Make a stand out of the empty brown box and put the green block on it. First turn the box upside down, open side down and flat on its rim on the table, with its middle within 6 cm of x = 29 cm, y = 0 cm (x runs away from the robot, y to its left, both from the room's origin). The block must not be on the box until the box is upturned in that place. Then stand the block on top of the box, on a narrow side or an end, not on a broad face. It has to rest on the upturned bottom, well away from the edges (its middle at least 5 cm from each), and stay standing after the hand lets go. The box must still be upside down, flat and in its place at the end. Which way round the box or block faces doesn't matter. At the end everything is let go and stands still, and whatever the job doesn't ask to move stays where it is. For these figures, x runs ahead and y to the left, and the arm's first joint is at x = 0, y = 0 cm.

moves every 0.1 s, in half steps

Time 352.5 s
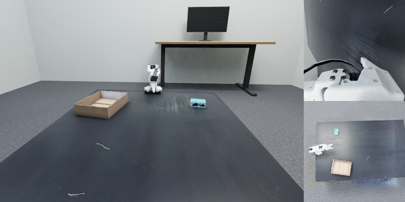C519 R504559475503564423488576564115

R495500494508494513500
R489500489513486525500
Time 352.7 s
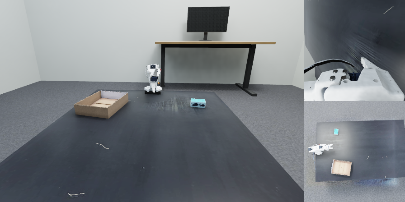C519 R504560474502567426482573566115

R483500488518482532492
R478500486518484530492
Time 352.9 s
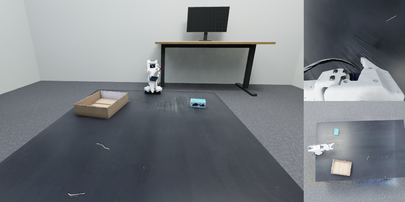C519 R502560473499572430471566569111

R476500483518484530486
R472500481520482530491
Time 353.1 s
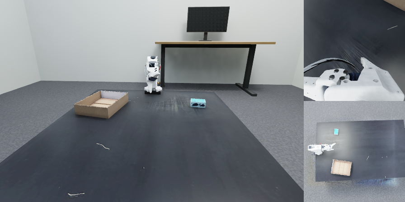C519 R500560472496576435460558571104

R467498480521482528484
R463498478521482526488
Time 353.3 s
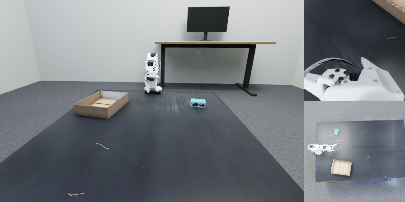C519 R497560469493580441450549571095

R459498479523482524480
R458500481523480522486
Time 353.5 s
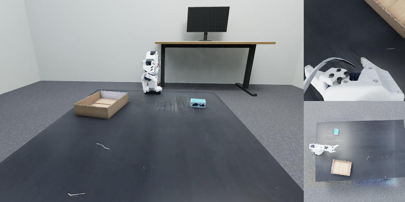C519 R493559467490583446441539571083

R454502483525478521479
R452502483526478517486
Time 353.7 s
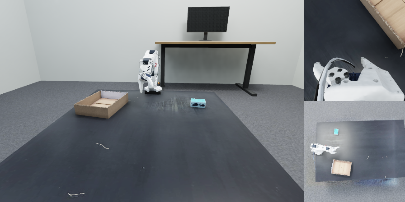C519 R488559465488587453433528569071

R448500484526478515480
R446500486526476513487
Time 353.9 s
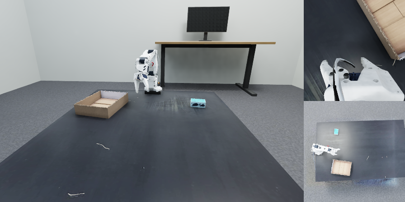C519 R483559463487591460427518566060

R447500490525474511484
R447500492525472507490
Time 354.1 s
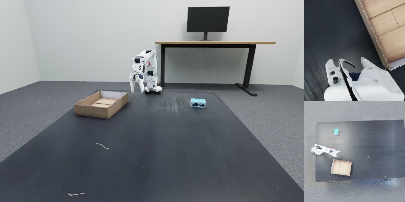C519 R478559462487594468420509559051

R449500494523472505490
R457500497519476504494
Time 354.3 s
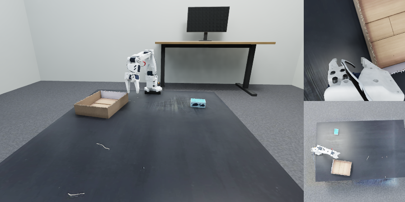C519 R474559462488596474415503552045

R470502497512482503500
R474502499512482501500
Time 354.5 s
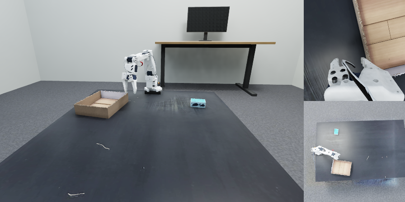C519 R471559462489597478412501547043

R474502501512482501500
R476500501510484501500
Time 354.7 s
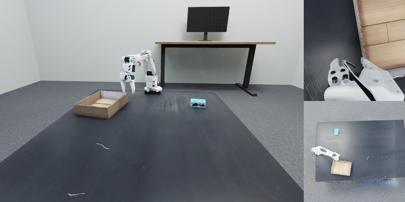C519 R469559462491598482409499542043

R482502502508484499500
R480502502508484499500
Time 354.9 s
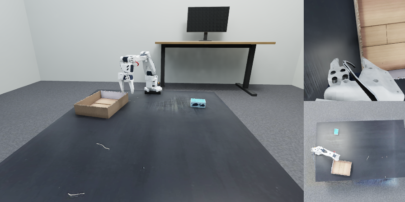C519 R468559462492598484407498537043

R480502502510480499500
R480502502510480499500
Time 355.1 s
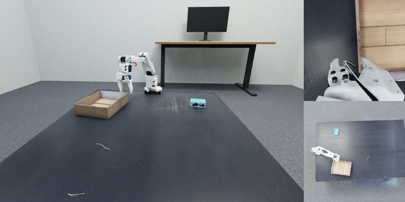C519 R467559462494599488405498531043

R484502502506484499500
R490502501502492500500
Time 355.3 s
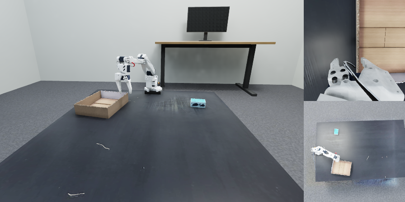C519 R466559462495599489404498527043

R494502503
R494500503
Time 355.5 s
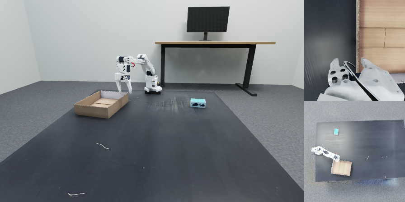C519 R465559462495599489404498527043

R494500503
R494500503
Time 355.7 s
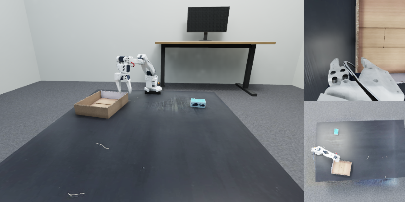C519 R465559462495599489404498526043

R496502502
hold
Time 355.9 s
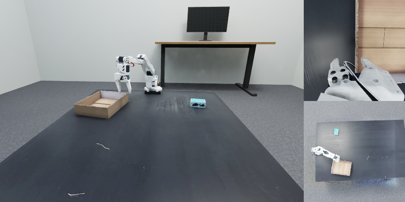C519 R465559462495599489403498526043

hold
hold
R498522498502500500500
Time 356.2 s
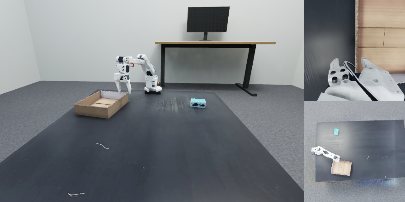C519 R465560462495599489403498526043

R500544498504498498500
R500550500506498497500
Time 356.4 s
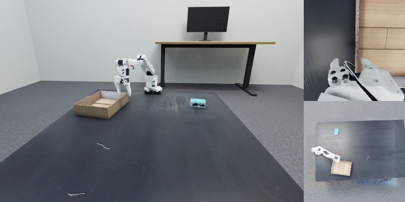C519 R465564462496600491403498525043

R500544500
R500532500504500498500
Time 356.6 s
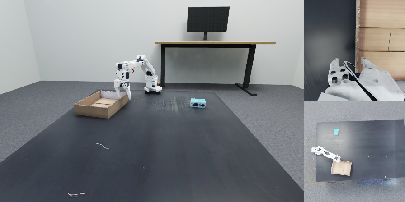C519 R465568462496600492403499525043

R500526502
R500514500502500500460
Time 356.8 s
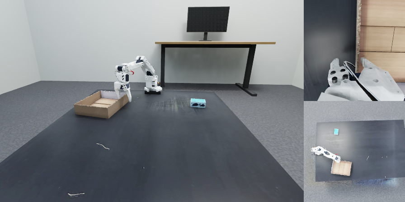C519 R465570462497600493403499525037

R500506500500500500460
R500500500500500500469
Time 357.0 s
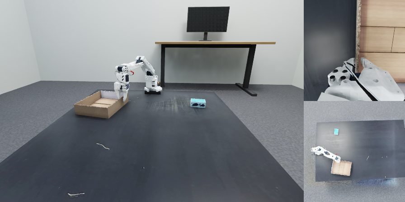C519 R465571462497600493403499525008

R500502500500500500488
hold
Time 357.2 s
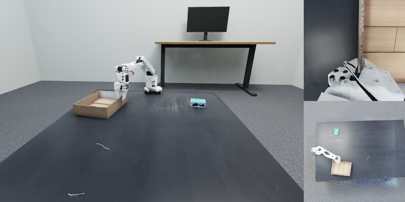C519 R465571462497600493403499525004

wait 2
R504476496496504502497
R505450493493508505496
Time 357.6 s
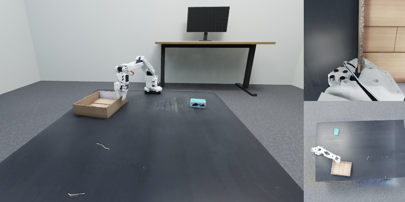C519 R465570462498600494403499525004

R512444481481518508496
R516442468469526514496
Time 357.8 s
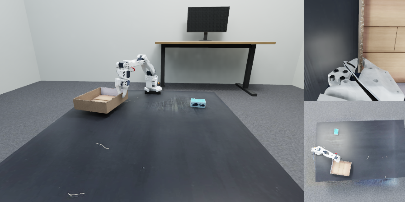C519 R466565461494599488405498530004

R522446465465528512496
R523450469465528508496
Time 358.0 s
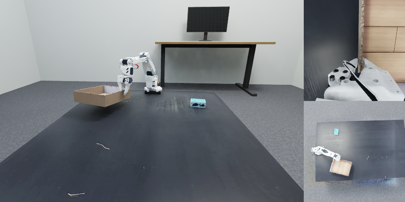C519 R468561458490597479408498538004

R523450471464528506496
R527450471462526502496
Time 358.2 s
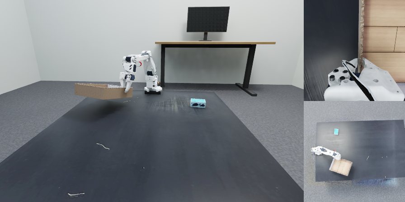C519 R470557455485594469411501546004

R527450471462526500496
R525450471462524498496
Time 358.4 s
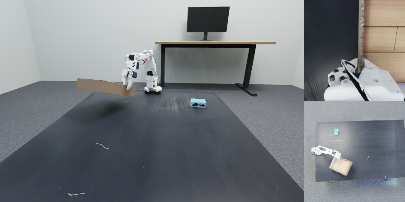C519 R473553453482590460415507552004

R527450473459522497496
R527450475459520493496
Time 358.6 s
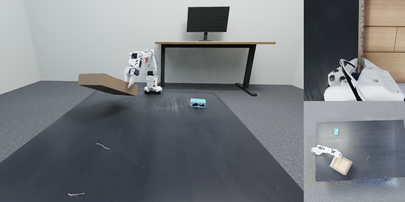C519 R475549450480584450419514556004

R530450476461518490496
R528448477458518489496
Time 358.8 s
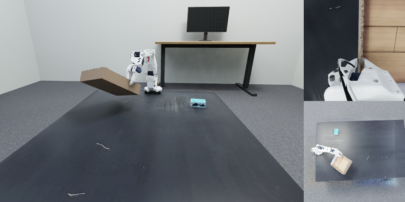C519 R477545448479578441422523558004

R530448478458516487496
R530448480458514485496
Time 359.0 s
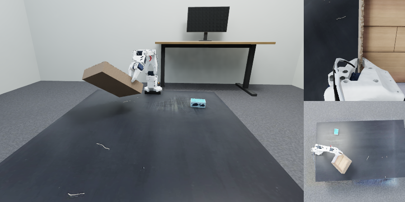C519 R480541446479570432426534558004

R530450480458512483496
R528450483458510481496
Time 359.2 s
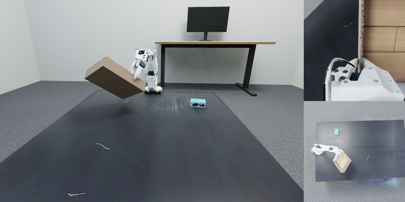C519 R482537444479562424430545556004

R530450484459508479496
R530452484459506479496
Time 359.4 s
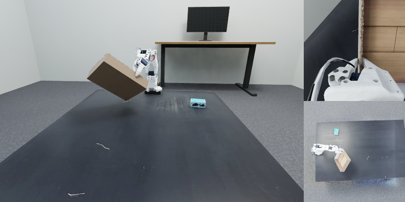C519 R485533442481553417434556551004

R530456484459504477496
R529458487461504474496
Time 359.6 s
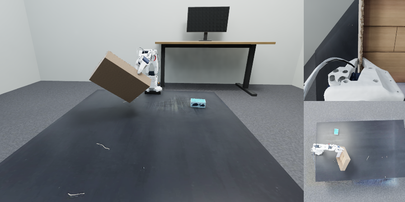C519 R487530441483544412439566544004

R531464488461500474496
R531466488461500474496
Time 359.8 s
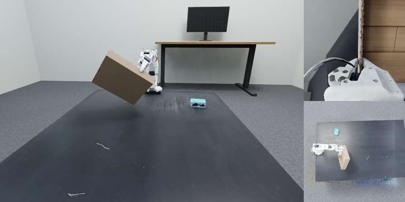C519 R490527439485533407444575536004

R522476496476498481496
R510484501489500489496
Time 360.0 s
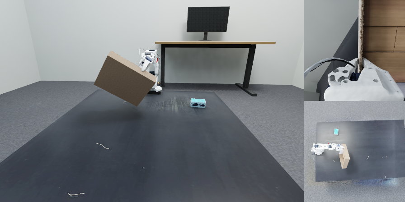C519 R491526439487530405447578532004

R504486502493500493496
R504486500493500493496
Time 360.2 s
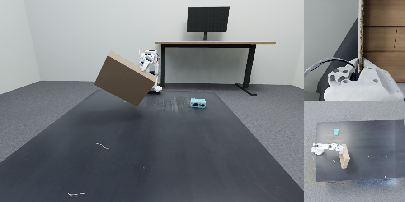C519 R491526439487530405447578532004

R504486500493500493496
R504486502493500493496
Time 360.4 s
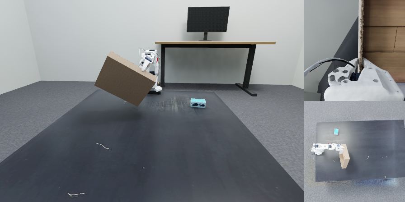C519 R491526439487529405448580532004

R504488500494500497496
R504492500
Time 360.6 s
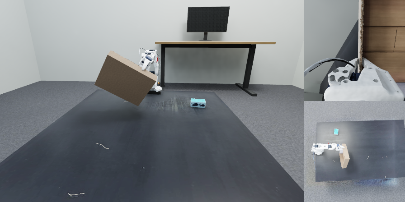C519 R492525439487528405449580530004

hold
hold
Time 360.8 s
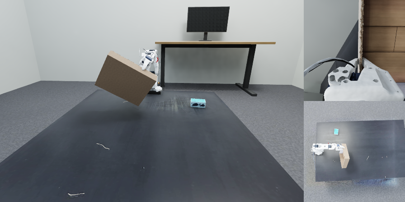C519 R492525439487527405449581530004

hold
R509490495487498491496
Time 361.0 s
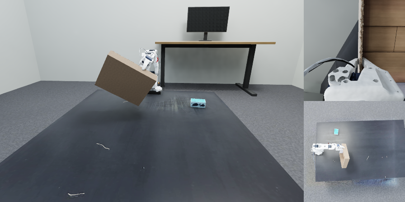C519 R492524438487525404450582528004

R519484492474496481496
R525492491471494479496
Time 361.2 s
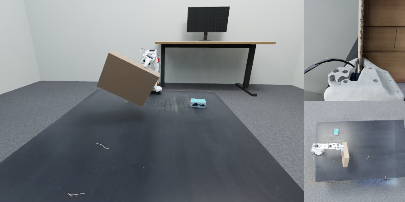C519 R494521438490514401456588517004

R523502491473494479496
R523508491475492479496
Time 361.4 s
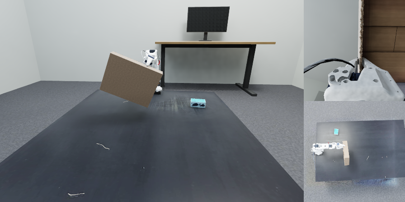C519 R497520437493503400463593505004

R523512491475490479496
R523516491475490479496
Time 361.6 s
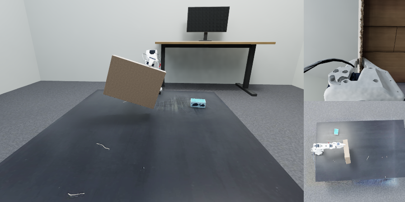C519 R499520436496492400471595493004

R523520491475488479496
R523524491475488479496
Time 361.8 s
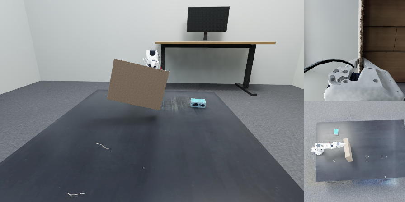C519 R502521435499481402479596481004

R521530494477486478496
R521536494477486478496
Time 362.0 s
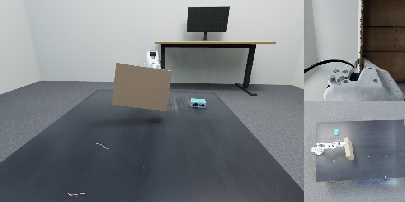C519 R504523435502471404488595471004

R523540493478486480496
R521540494476484481496
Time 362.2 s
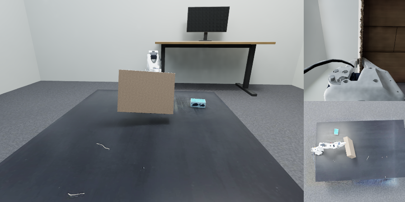C519 R506527434505462408497592462004

R521538494474484481496
R514542502489490489496
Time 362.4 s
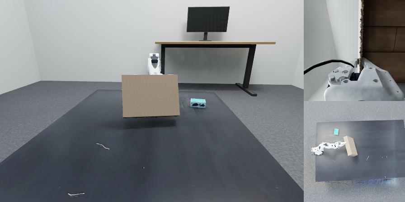C519 R508530434507454412505589454004

R505542511500496496496
R497540523516500500514
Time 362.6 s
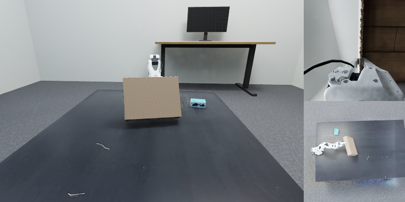C519 R509533436507453412506588454005

R493542531532500500506
R493540529540500501519
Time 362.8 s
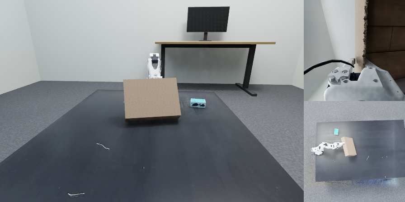C519 R508535439507461408506592462013

R493544523544502501513
R492544519541498491524
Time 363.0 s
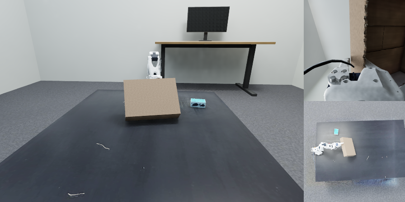C519 R508539441508474404507596474025

R492540515538498480517
R491540513535498476524
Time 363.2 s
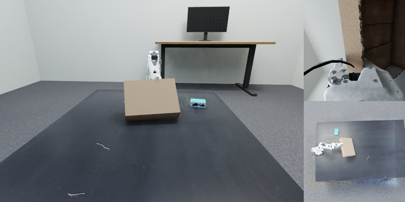C519 R508542443508484402515598486039

R490538515533500474516
R490538515533502474522
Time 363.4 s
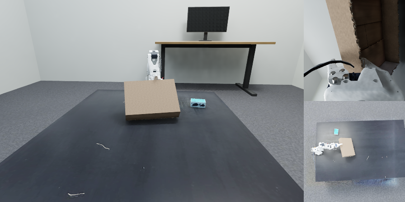C519 R507545444508494400525597496052

R489538513533502474515
R489540513531504472521
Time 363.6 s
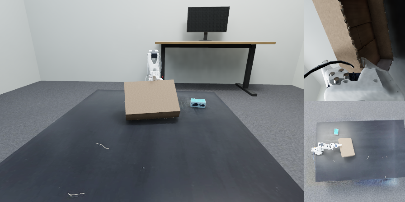C519 R507548445507503400535594505064

R487540514531506472514
R487540514533508472516
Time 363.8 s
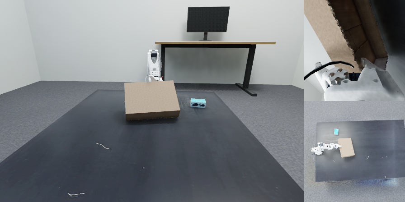C519 R506551446507512401544589514075

R489538513531508472510
R490538515531510472514
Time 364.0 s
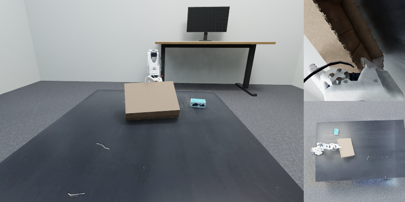C519 R506554447506521402553582521083

R490538515531510472510
R492538515531512474513
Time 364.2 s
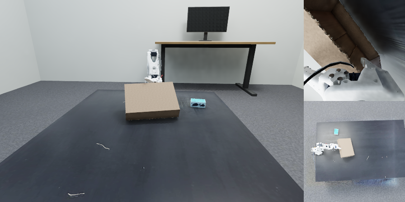C519 R505557448506530405562574527091

R492540515531512474509
R490536515529514473511
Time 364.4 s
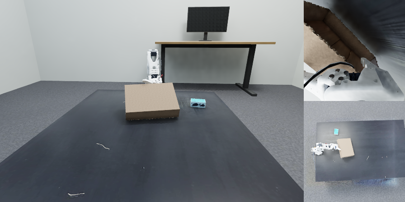C519 R505560449505538408570564531098

R490536515529516473507
R492534515529516474510
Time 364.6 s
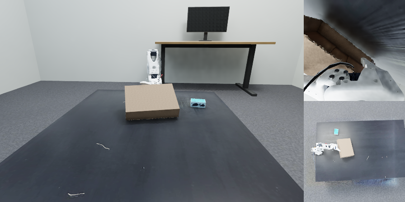C519 R505563451505547412578554533104

R494534515529518474507
R493530513525520475509
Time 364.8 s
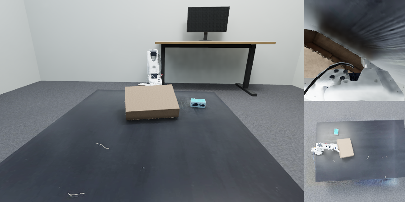C519 R505566452505555416584543533109

R494528515526520477506
R494530515528520477500
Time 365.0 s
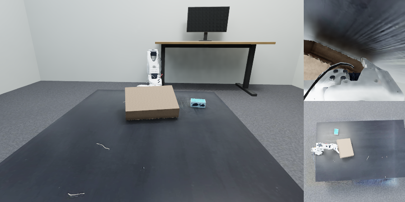C519 R504569453504561421590533530113

R494528515528522477500
R494526519526524477500
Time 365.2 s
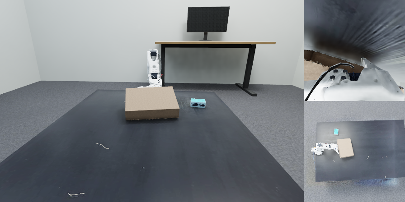C519 R504571454504567426594522525114

R493528523528524479500
R491520541526526479500
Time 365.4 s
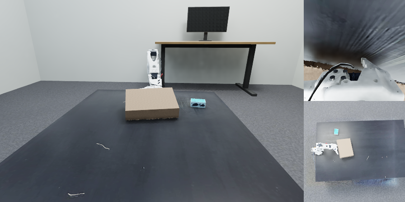C519 R504572456504573431597513519114

R488512554520526482500
R489510544515518488500
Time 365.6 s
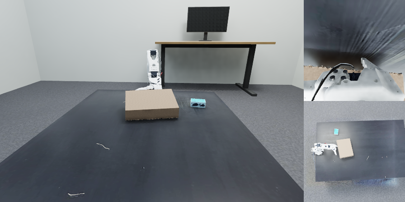C519 R503573461503576435599506512114

R490510537513516490500
R490508539513518490500
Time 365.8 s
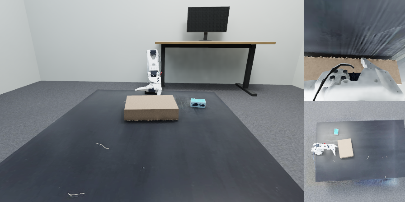C519 R503572463502576435600503507114

R490510539515516490500
R492512535513514492500
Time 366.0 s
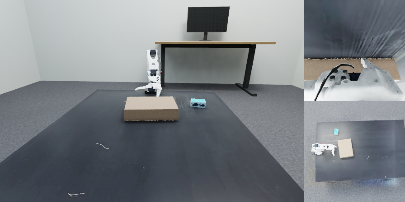C519 R502572466502578437600499502114

R493512525511510495500
R494494519518504498500
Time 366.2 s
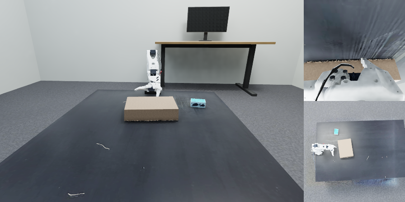C519 R502573468502581441600498500114

R496478519524502499500
R497480506510502501500
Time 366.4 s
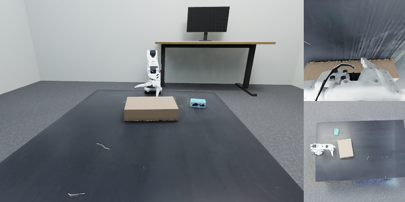C519 R502570469501584446600498500114

R496498504
R497506506
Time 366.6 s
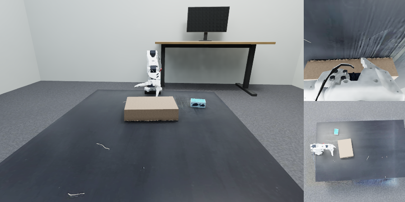C519 R502570469501584446600498500114

R497506508506502499500
R497506506506502499500
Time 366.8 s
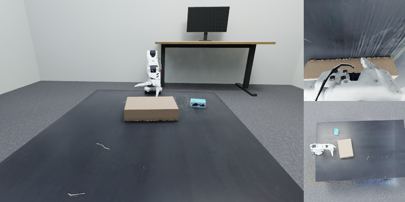C519 R502569469501584445600498500114

R495508507506502499500
R497506506
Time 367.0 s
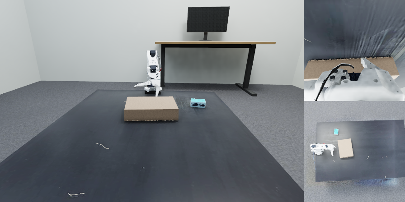C519 R501569469501584445600498499114

R498504504
R498504502
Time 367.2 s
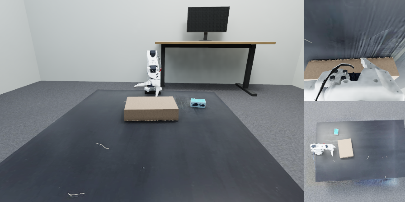C519 R501569469501584446600498499114

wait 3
R504484500507488505500
R508466497515476510500
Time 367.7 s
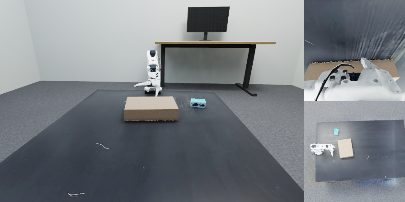C519 R501569470501588452600499500114

R522462483512466513495
R535466476505460511495
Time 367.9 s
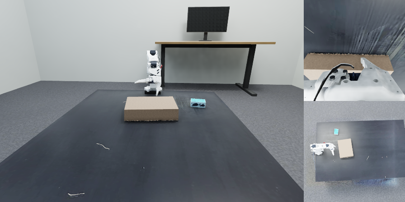C519 R503564468503589454600502509112

R546476479505456509491
R548480478505456509494
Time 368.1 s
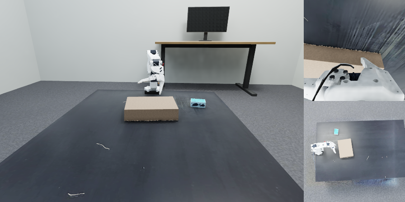C519 R508562466506590457597504522107

R552484482507456509491
R556486481505456509494
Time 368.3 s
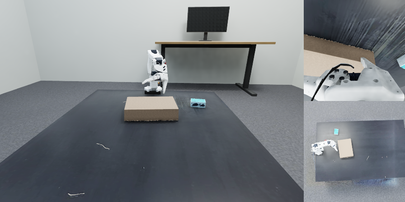C519 R513560464509591460594506534102

R561492485505456509491
R563496489505456509494
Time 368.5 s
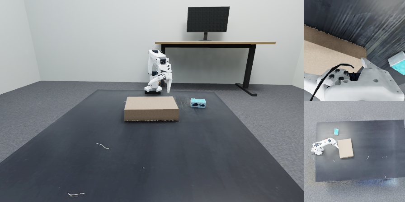C519 R519559463512592463588507546097

R566500492505456509491
R566502494503456508494
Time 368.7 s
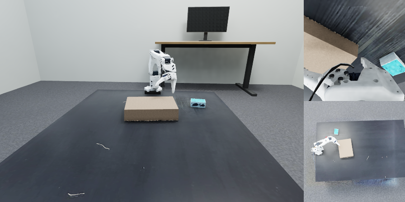C519 R525559462514593466582508557092

R566506500503456508491
R567506504503456510494
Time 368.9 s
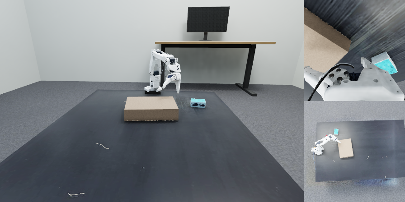C519 R532560462516594469574509567087

R569508508503456510493
R570510510503456508495
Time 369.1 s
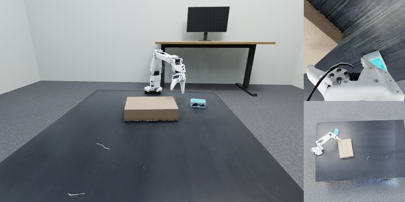C519 R539561463517595473564510576084

R568510516503456510494
R562510517501458508500
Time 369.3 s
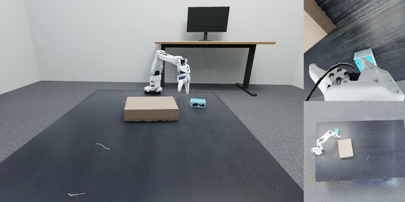C519 R545562464518596476554511583080

R542506511501470506500
R532506512501474506500
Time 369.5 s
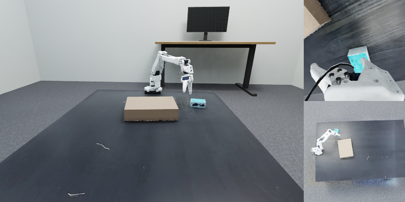C519 R549562465518596478548511587079

R534506514501472506500
R534506516501472506500
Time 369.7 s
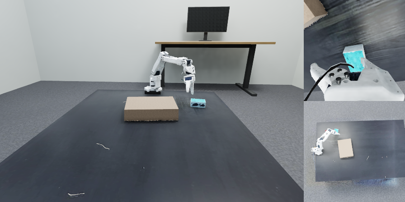C519 R552563466518596480542511590079

R529506511501476506500
R523506509501476506500
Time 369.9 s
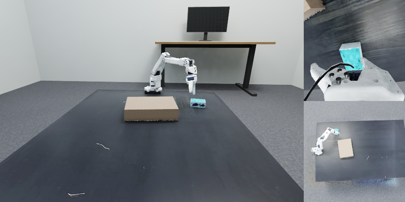C519 R554564467517597482537511592079

R519506510501478506500
R517506510501480506500
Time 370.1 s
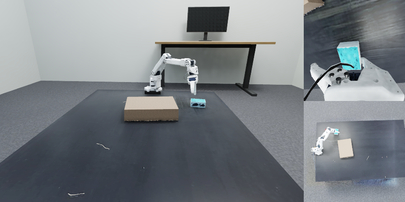C519 R556564468516597483533511594079

R515506510501478506500
R515506510501478506500
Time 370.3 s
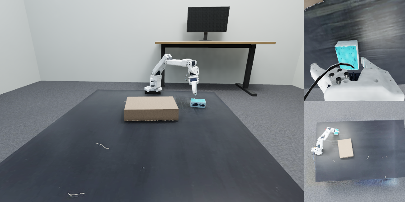C519 R557565468515598484528511595079

R515506508500480504500
R511504507500486502500
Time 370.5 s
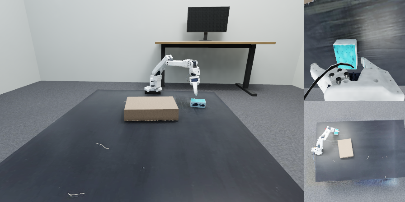C519 R558565469515598485525511596079

R507500505500488502500
R504500504500490502500
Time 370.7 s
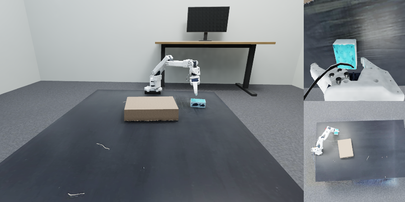C519 R558565469514598485525511596079

R504500504498490500500
R504500504498490500500
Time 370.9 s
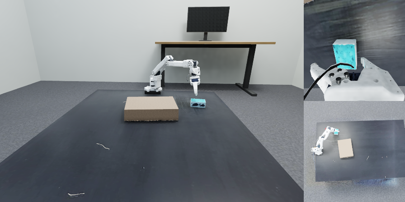C519 R558566469514598486524510596079

R503500506500490502500
R502500504500494502500
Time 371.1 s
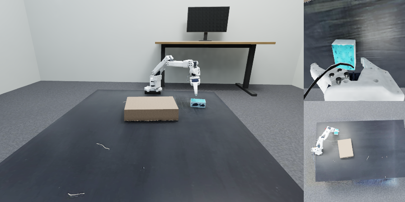C519 R558566470514598486522511597079

hold
hold
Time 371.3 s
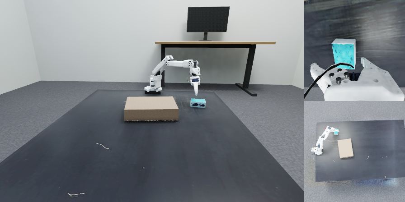C519 R558566470514598486521511597079

hold
hold
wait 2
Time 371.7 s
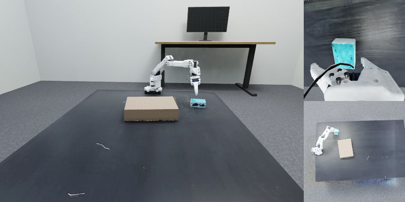C519 R558565470514598486521511597079

hold
hold
R502518498
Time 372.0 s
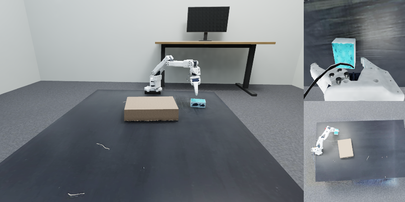C519 R559565469514598486521511597079

R504538496
R504542496
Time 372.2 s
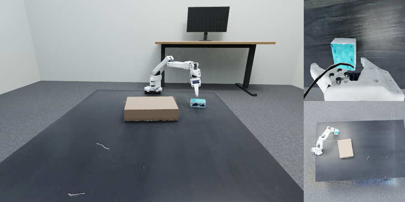C519 R559569469514598486521511597079

R500538498505500506500
R502528498
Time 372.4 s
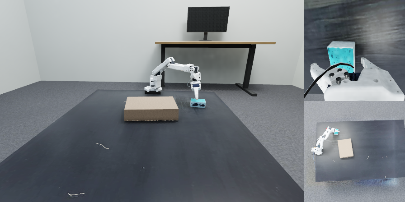C519 R559573469513598487520510597079

R502522498
R500512498500500500460
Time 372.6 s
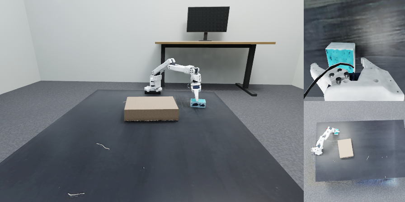C519 R559574469512598488520510597074

R500506500500500500460
R500502500500500500460
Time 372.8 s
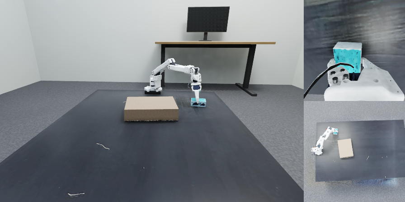C519 R560574468514598486520511597045

R498506502502500502460
R496506502502500502460
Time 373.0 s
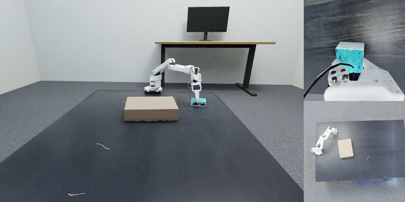C519 R560574468514598486520511597041

R496506502502500502460
R498504502502500502460
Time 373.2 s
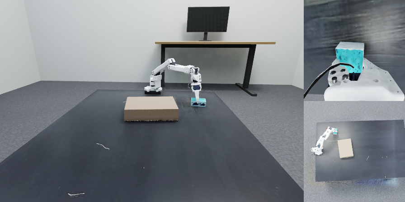C519 R560574468514598486520511597041

R498488502496486498490
R500470500487472493490
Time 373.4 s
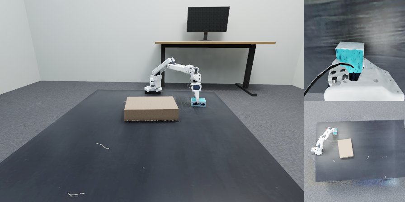C519 R559574469514598486513512598041

R498464500485468494490
R502464498481468492490
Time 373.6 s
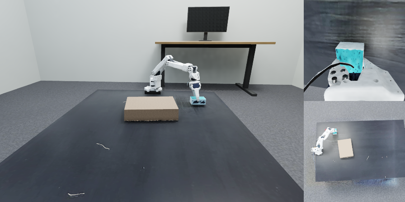C519 R559571469517597483501517599041

R501468492479468490490
R497472490479470492490
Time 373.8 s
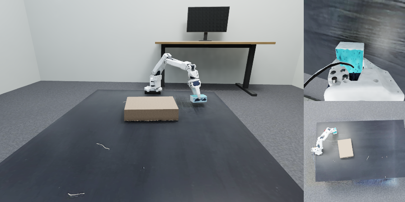C519 R559569469522595479488524596041

R490472485477474493490
R485470478475474493490
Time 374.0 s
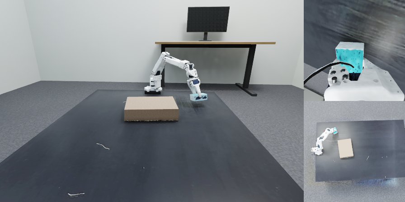C519 R559567468527593474478532592041

R478472470473478495490
R478474470475482497490
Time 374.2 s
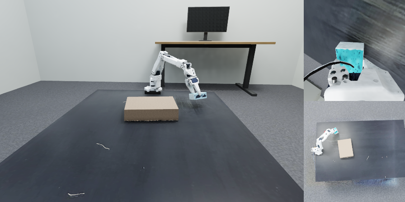C519 R557565465530590469470540587041

R483478478482490498490
R486482482486494498490
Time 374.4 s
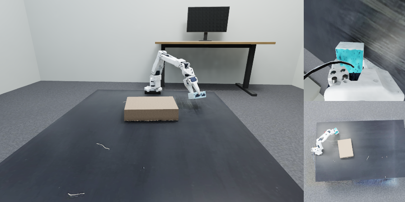C519 R555563464531589466466544583041

R486484482486494498490
R486484482488496497490
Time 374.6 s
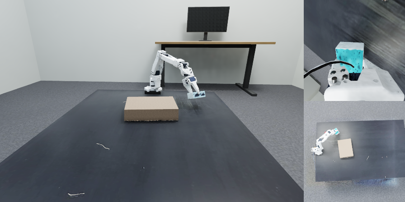C519 R554563462532587464464547581041

R488484485488498497490
R488486485490498497490
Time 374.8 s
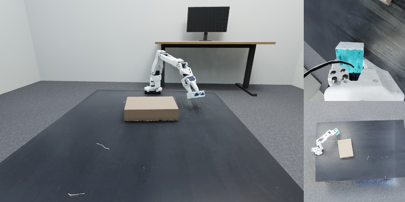C519 R553562461533586461463549579041

R486486485490498499490
R488486485490498499490
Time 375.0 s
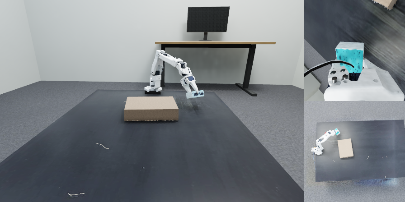C519 R552562460533585460461551577040

R493486489492500497490
R495490493
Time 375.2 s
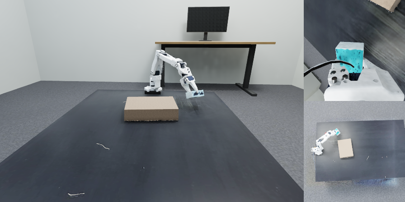C519 R552561460534585459461552576040

R497492494
R497492494
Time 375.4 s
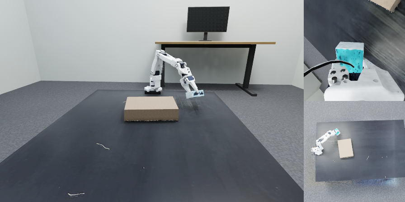C519 R552561460534585459461553576040

R497492494
R497492494
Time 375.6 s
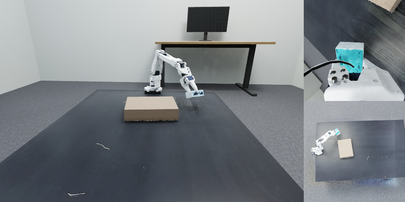C519 R552561460534584458462553575040

R498494496
R498496496
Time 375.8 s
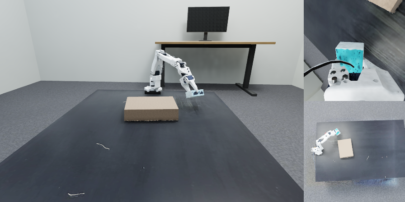C519 R552560459534584457462554575040

hold
hold
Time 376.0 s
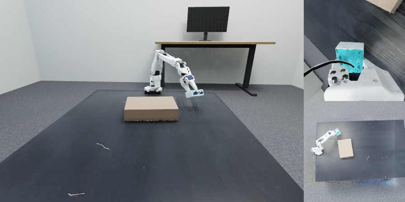C519 R551560459534584457462554575040

hold
R482488484486492504490
R464478468473488507490
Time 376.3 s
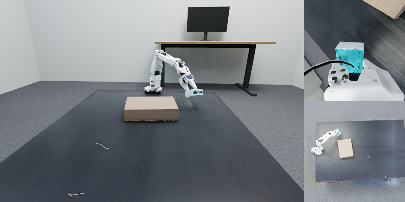C519 R549559457535581453458559569040

R449476462469490510490
R448480466469490514490
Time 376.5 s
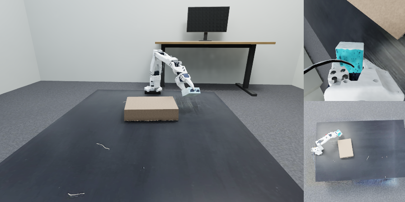C519 R544556453534576445453565560040

R446480466470494516490
R444480468470496516490
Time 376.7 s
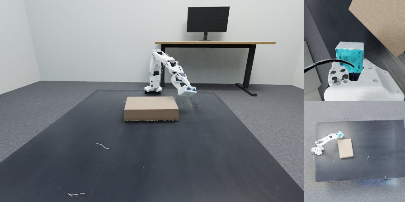C519 R539554449532571437448568551040

R442480472472496517490
R443482474472498521490
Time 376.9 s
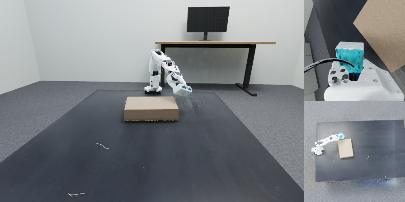C519 R533552446528566430442570542040

R443484476472498521490
R443486480474500523490
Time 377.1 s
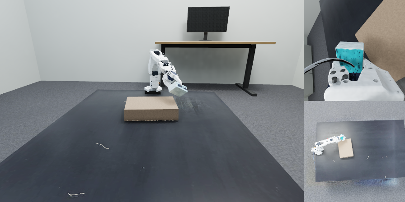C519 R527550443524560424436569534040

R444490482477500525490
R444492484477500527490
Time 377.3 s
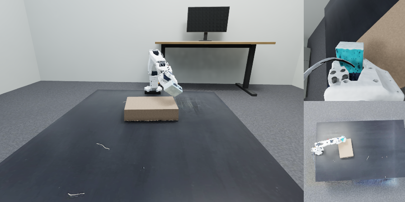C519 R521549441519555418429565528040

R448496488479500527490
R451496492479500527490
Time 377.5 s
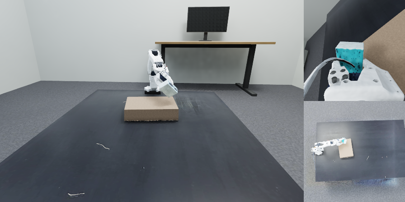C519 R516548440513549414423560522040

R453498493479500529490
R455500495481500530490
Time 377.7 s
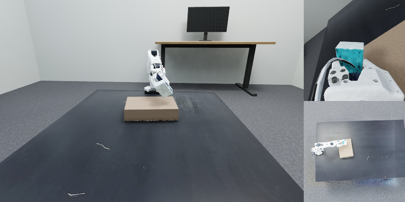C519 R511547439508543410417552517040

R461502496483500530490
R464504498485502530490
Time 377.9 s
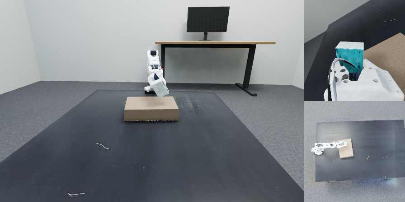C519 R507546438504536407411544513040

R468506500485500530490
R470506499488500532490
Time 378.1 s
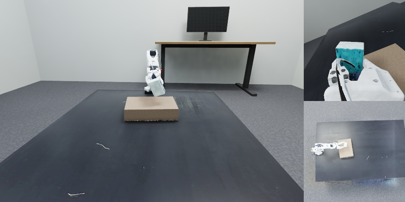C519 R503545438500529404407534510040

R476510501490500531490
R480510500488498532490
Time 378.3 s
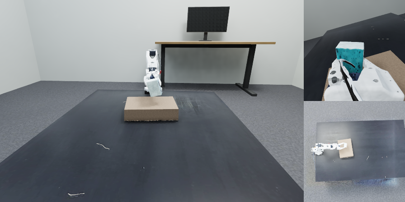C519 R501545438497523403403523508040

R486512502490498533490
R490512501490498533490
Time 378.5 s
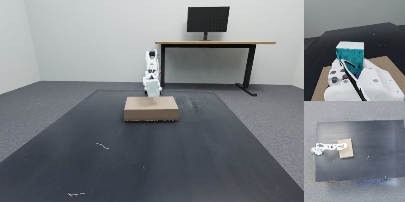C519 R500546438495517402401511507040

R494520503494498521490
R496524502499500508490
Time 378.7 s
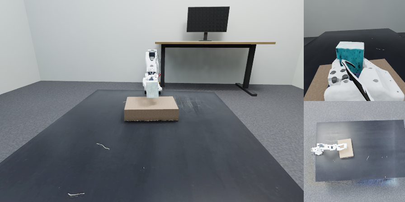C519 R499547438495514401400505506040

R500522502501500506490
R500518500
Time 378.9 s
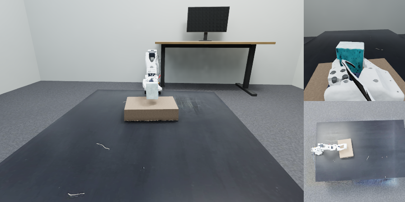C519 R499549438495514401400503506040

R498520500
R500518500
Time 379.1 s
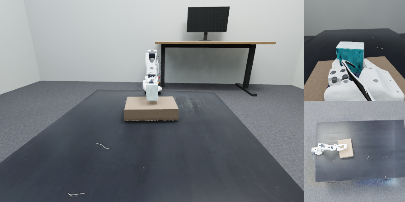C519 R499550438495514401400503506040

R500518500
R500512502
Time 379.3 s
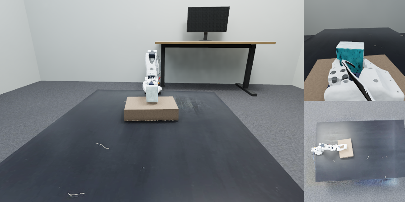C519 R499552438495515401400503506040

R500508500
hold
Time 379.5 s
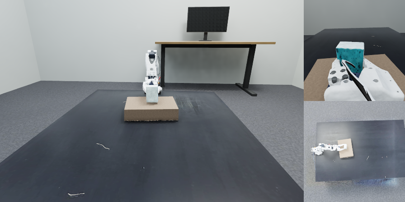C519 R499552438495515401400503506040

hold
hold
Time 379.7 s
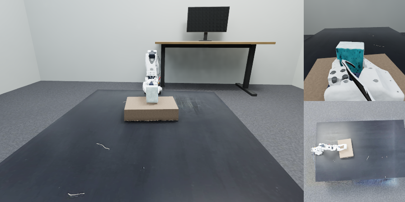C519 R499552438495515401400503506040

hold
hold
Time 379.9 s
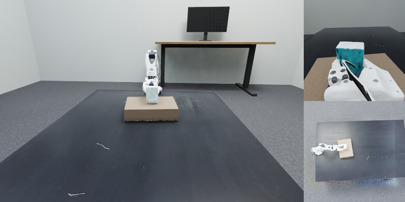C519 R499553438495516401400503506040

R500504500
R500508500
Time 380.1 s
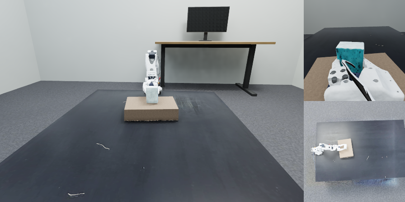C519 R499553438495516401400503506040

R500504500500500500522
R500502500500500500522
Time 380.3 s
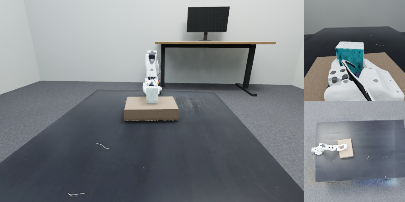C519 R499553438495515401400503506048

R500502500500500500520
R500502500500500500506
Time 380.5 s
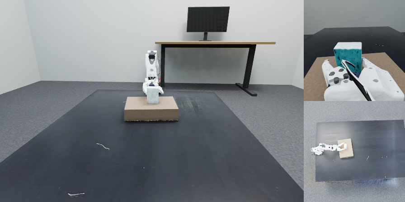C519 R499553438495515401400503506060

hold
hold
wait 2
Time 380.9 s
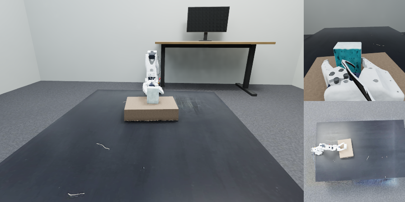C519 R499553438495515401400503506061

R490498503500504500520
R479496506500508500520
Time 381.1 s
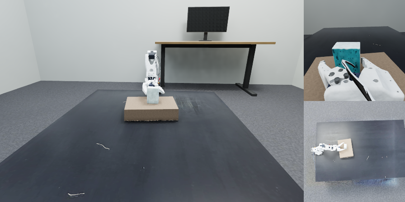C519 R498553439493515401400503507072

R485484530504506500514
R499480546510502499500
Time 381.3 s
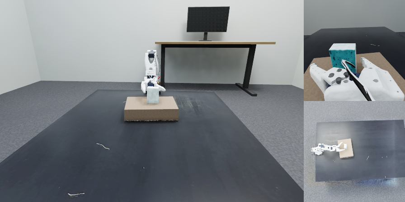C519 R497551442491516402400503509080

R502484536506500499500
R502464536518500498500
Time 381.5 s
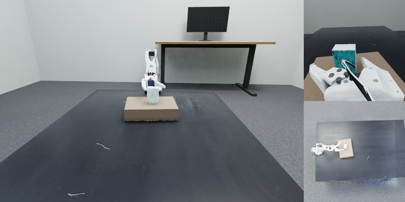C519 R497549445491520402400503509081

R503438548534500496500
R504444534518500498500
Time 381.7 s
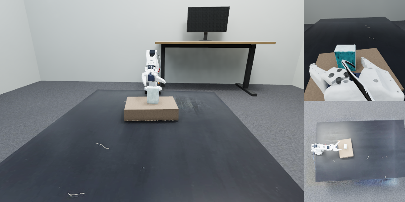C519 R497545449492531405401503510081

R502470518
R498490504
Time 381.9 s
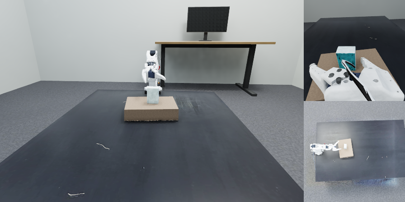C519 R497543451492532406401503510081

hold
hold
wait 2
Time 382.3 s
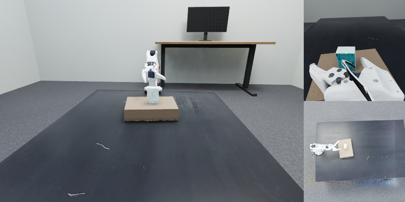C519 R497543451491532406401503510081

hold
hold
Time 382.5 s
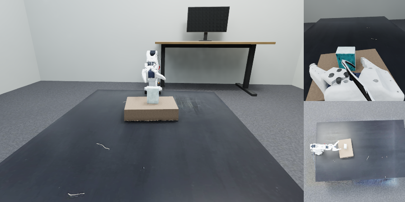C519 R497543451491532406401503510081

hold
hold
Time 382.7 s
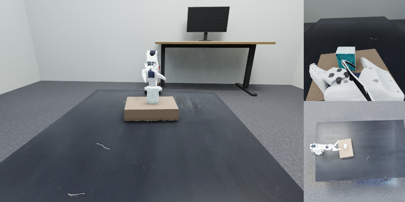C519 R497543451491532406401503510081

hold
hold
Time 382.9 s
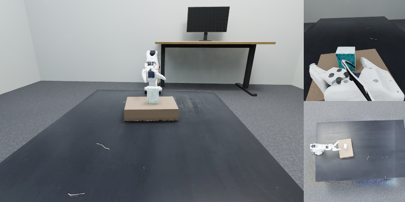C519 R497543451491532406401503510081

hold
hold
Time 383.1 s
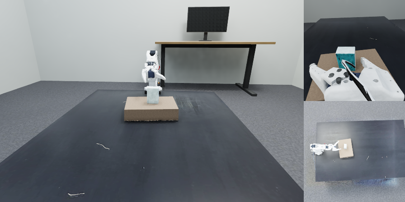C519 R497543451491532406401503510081

done
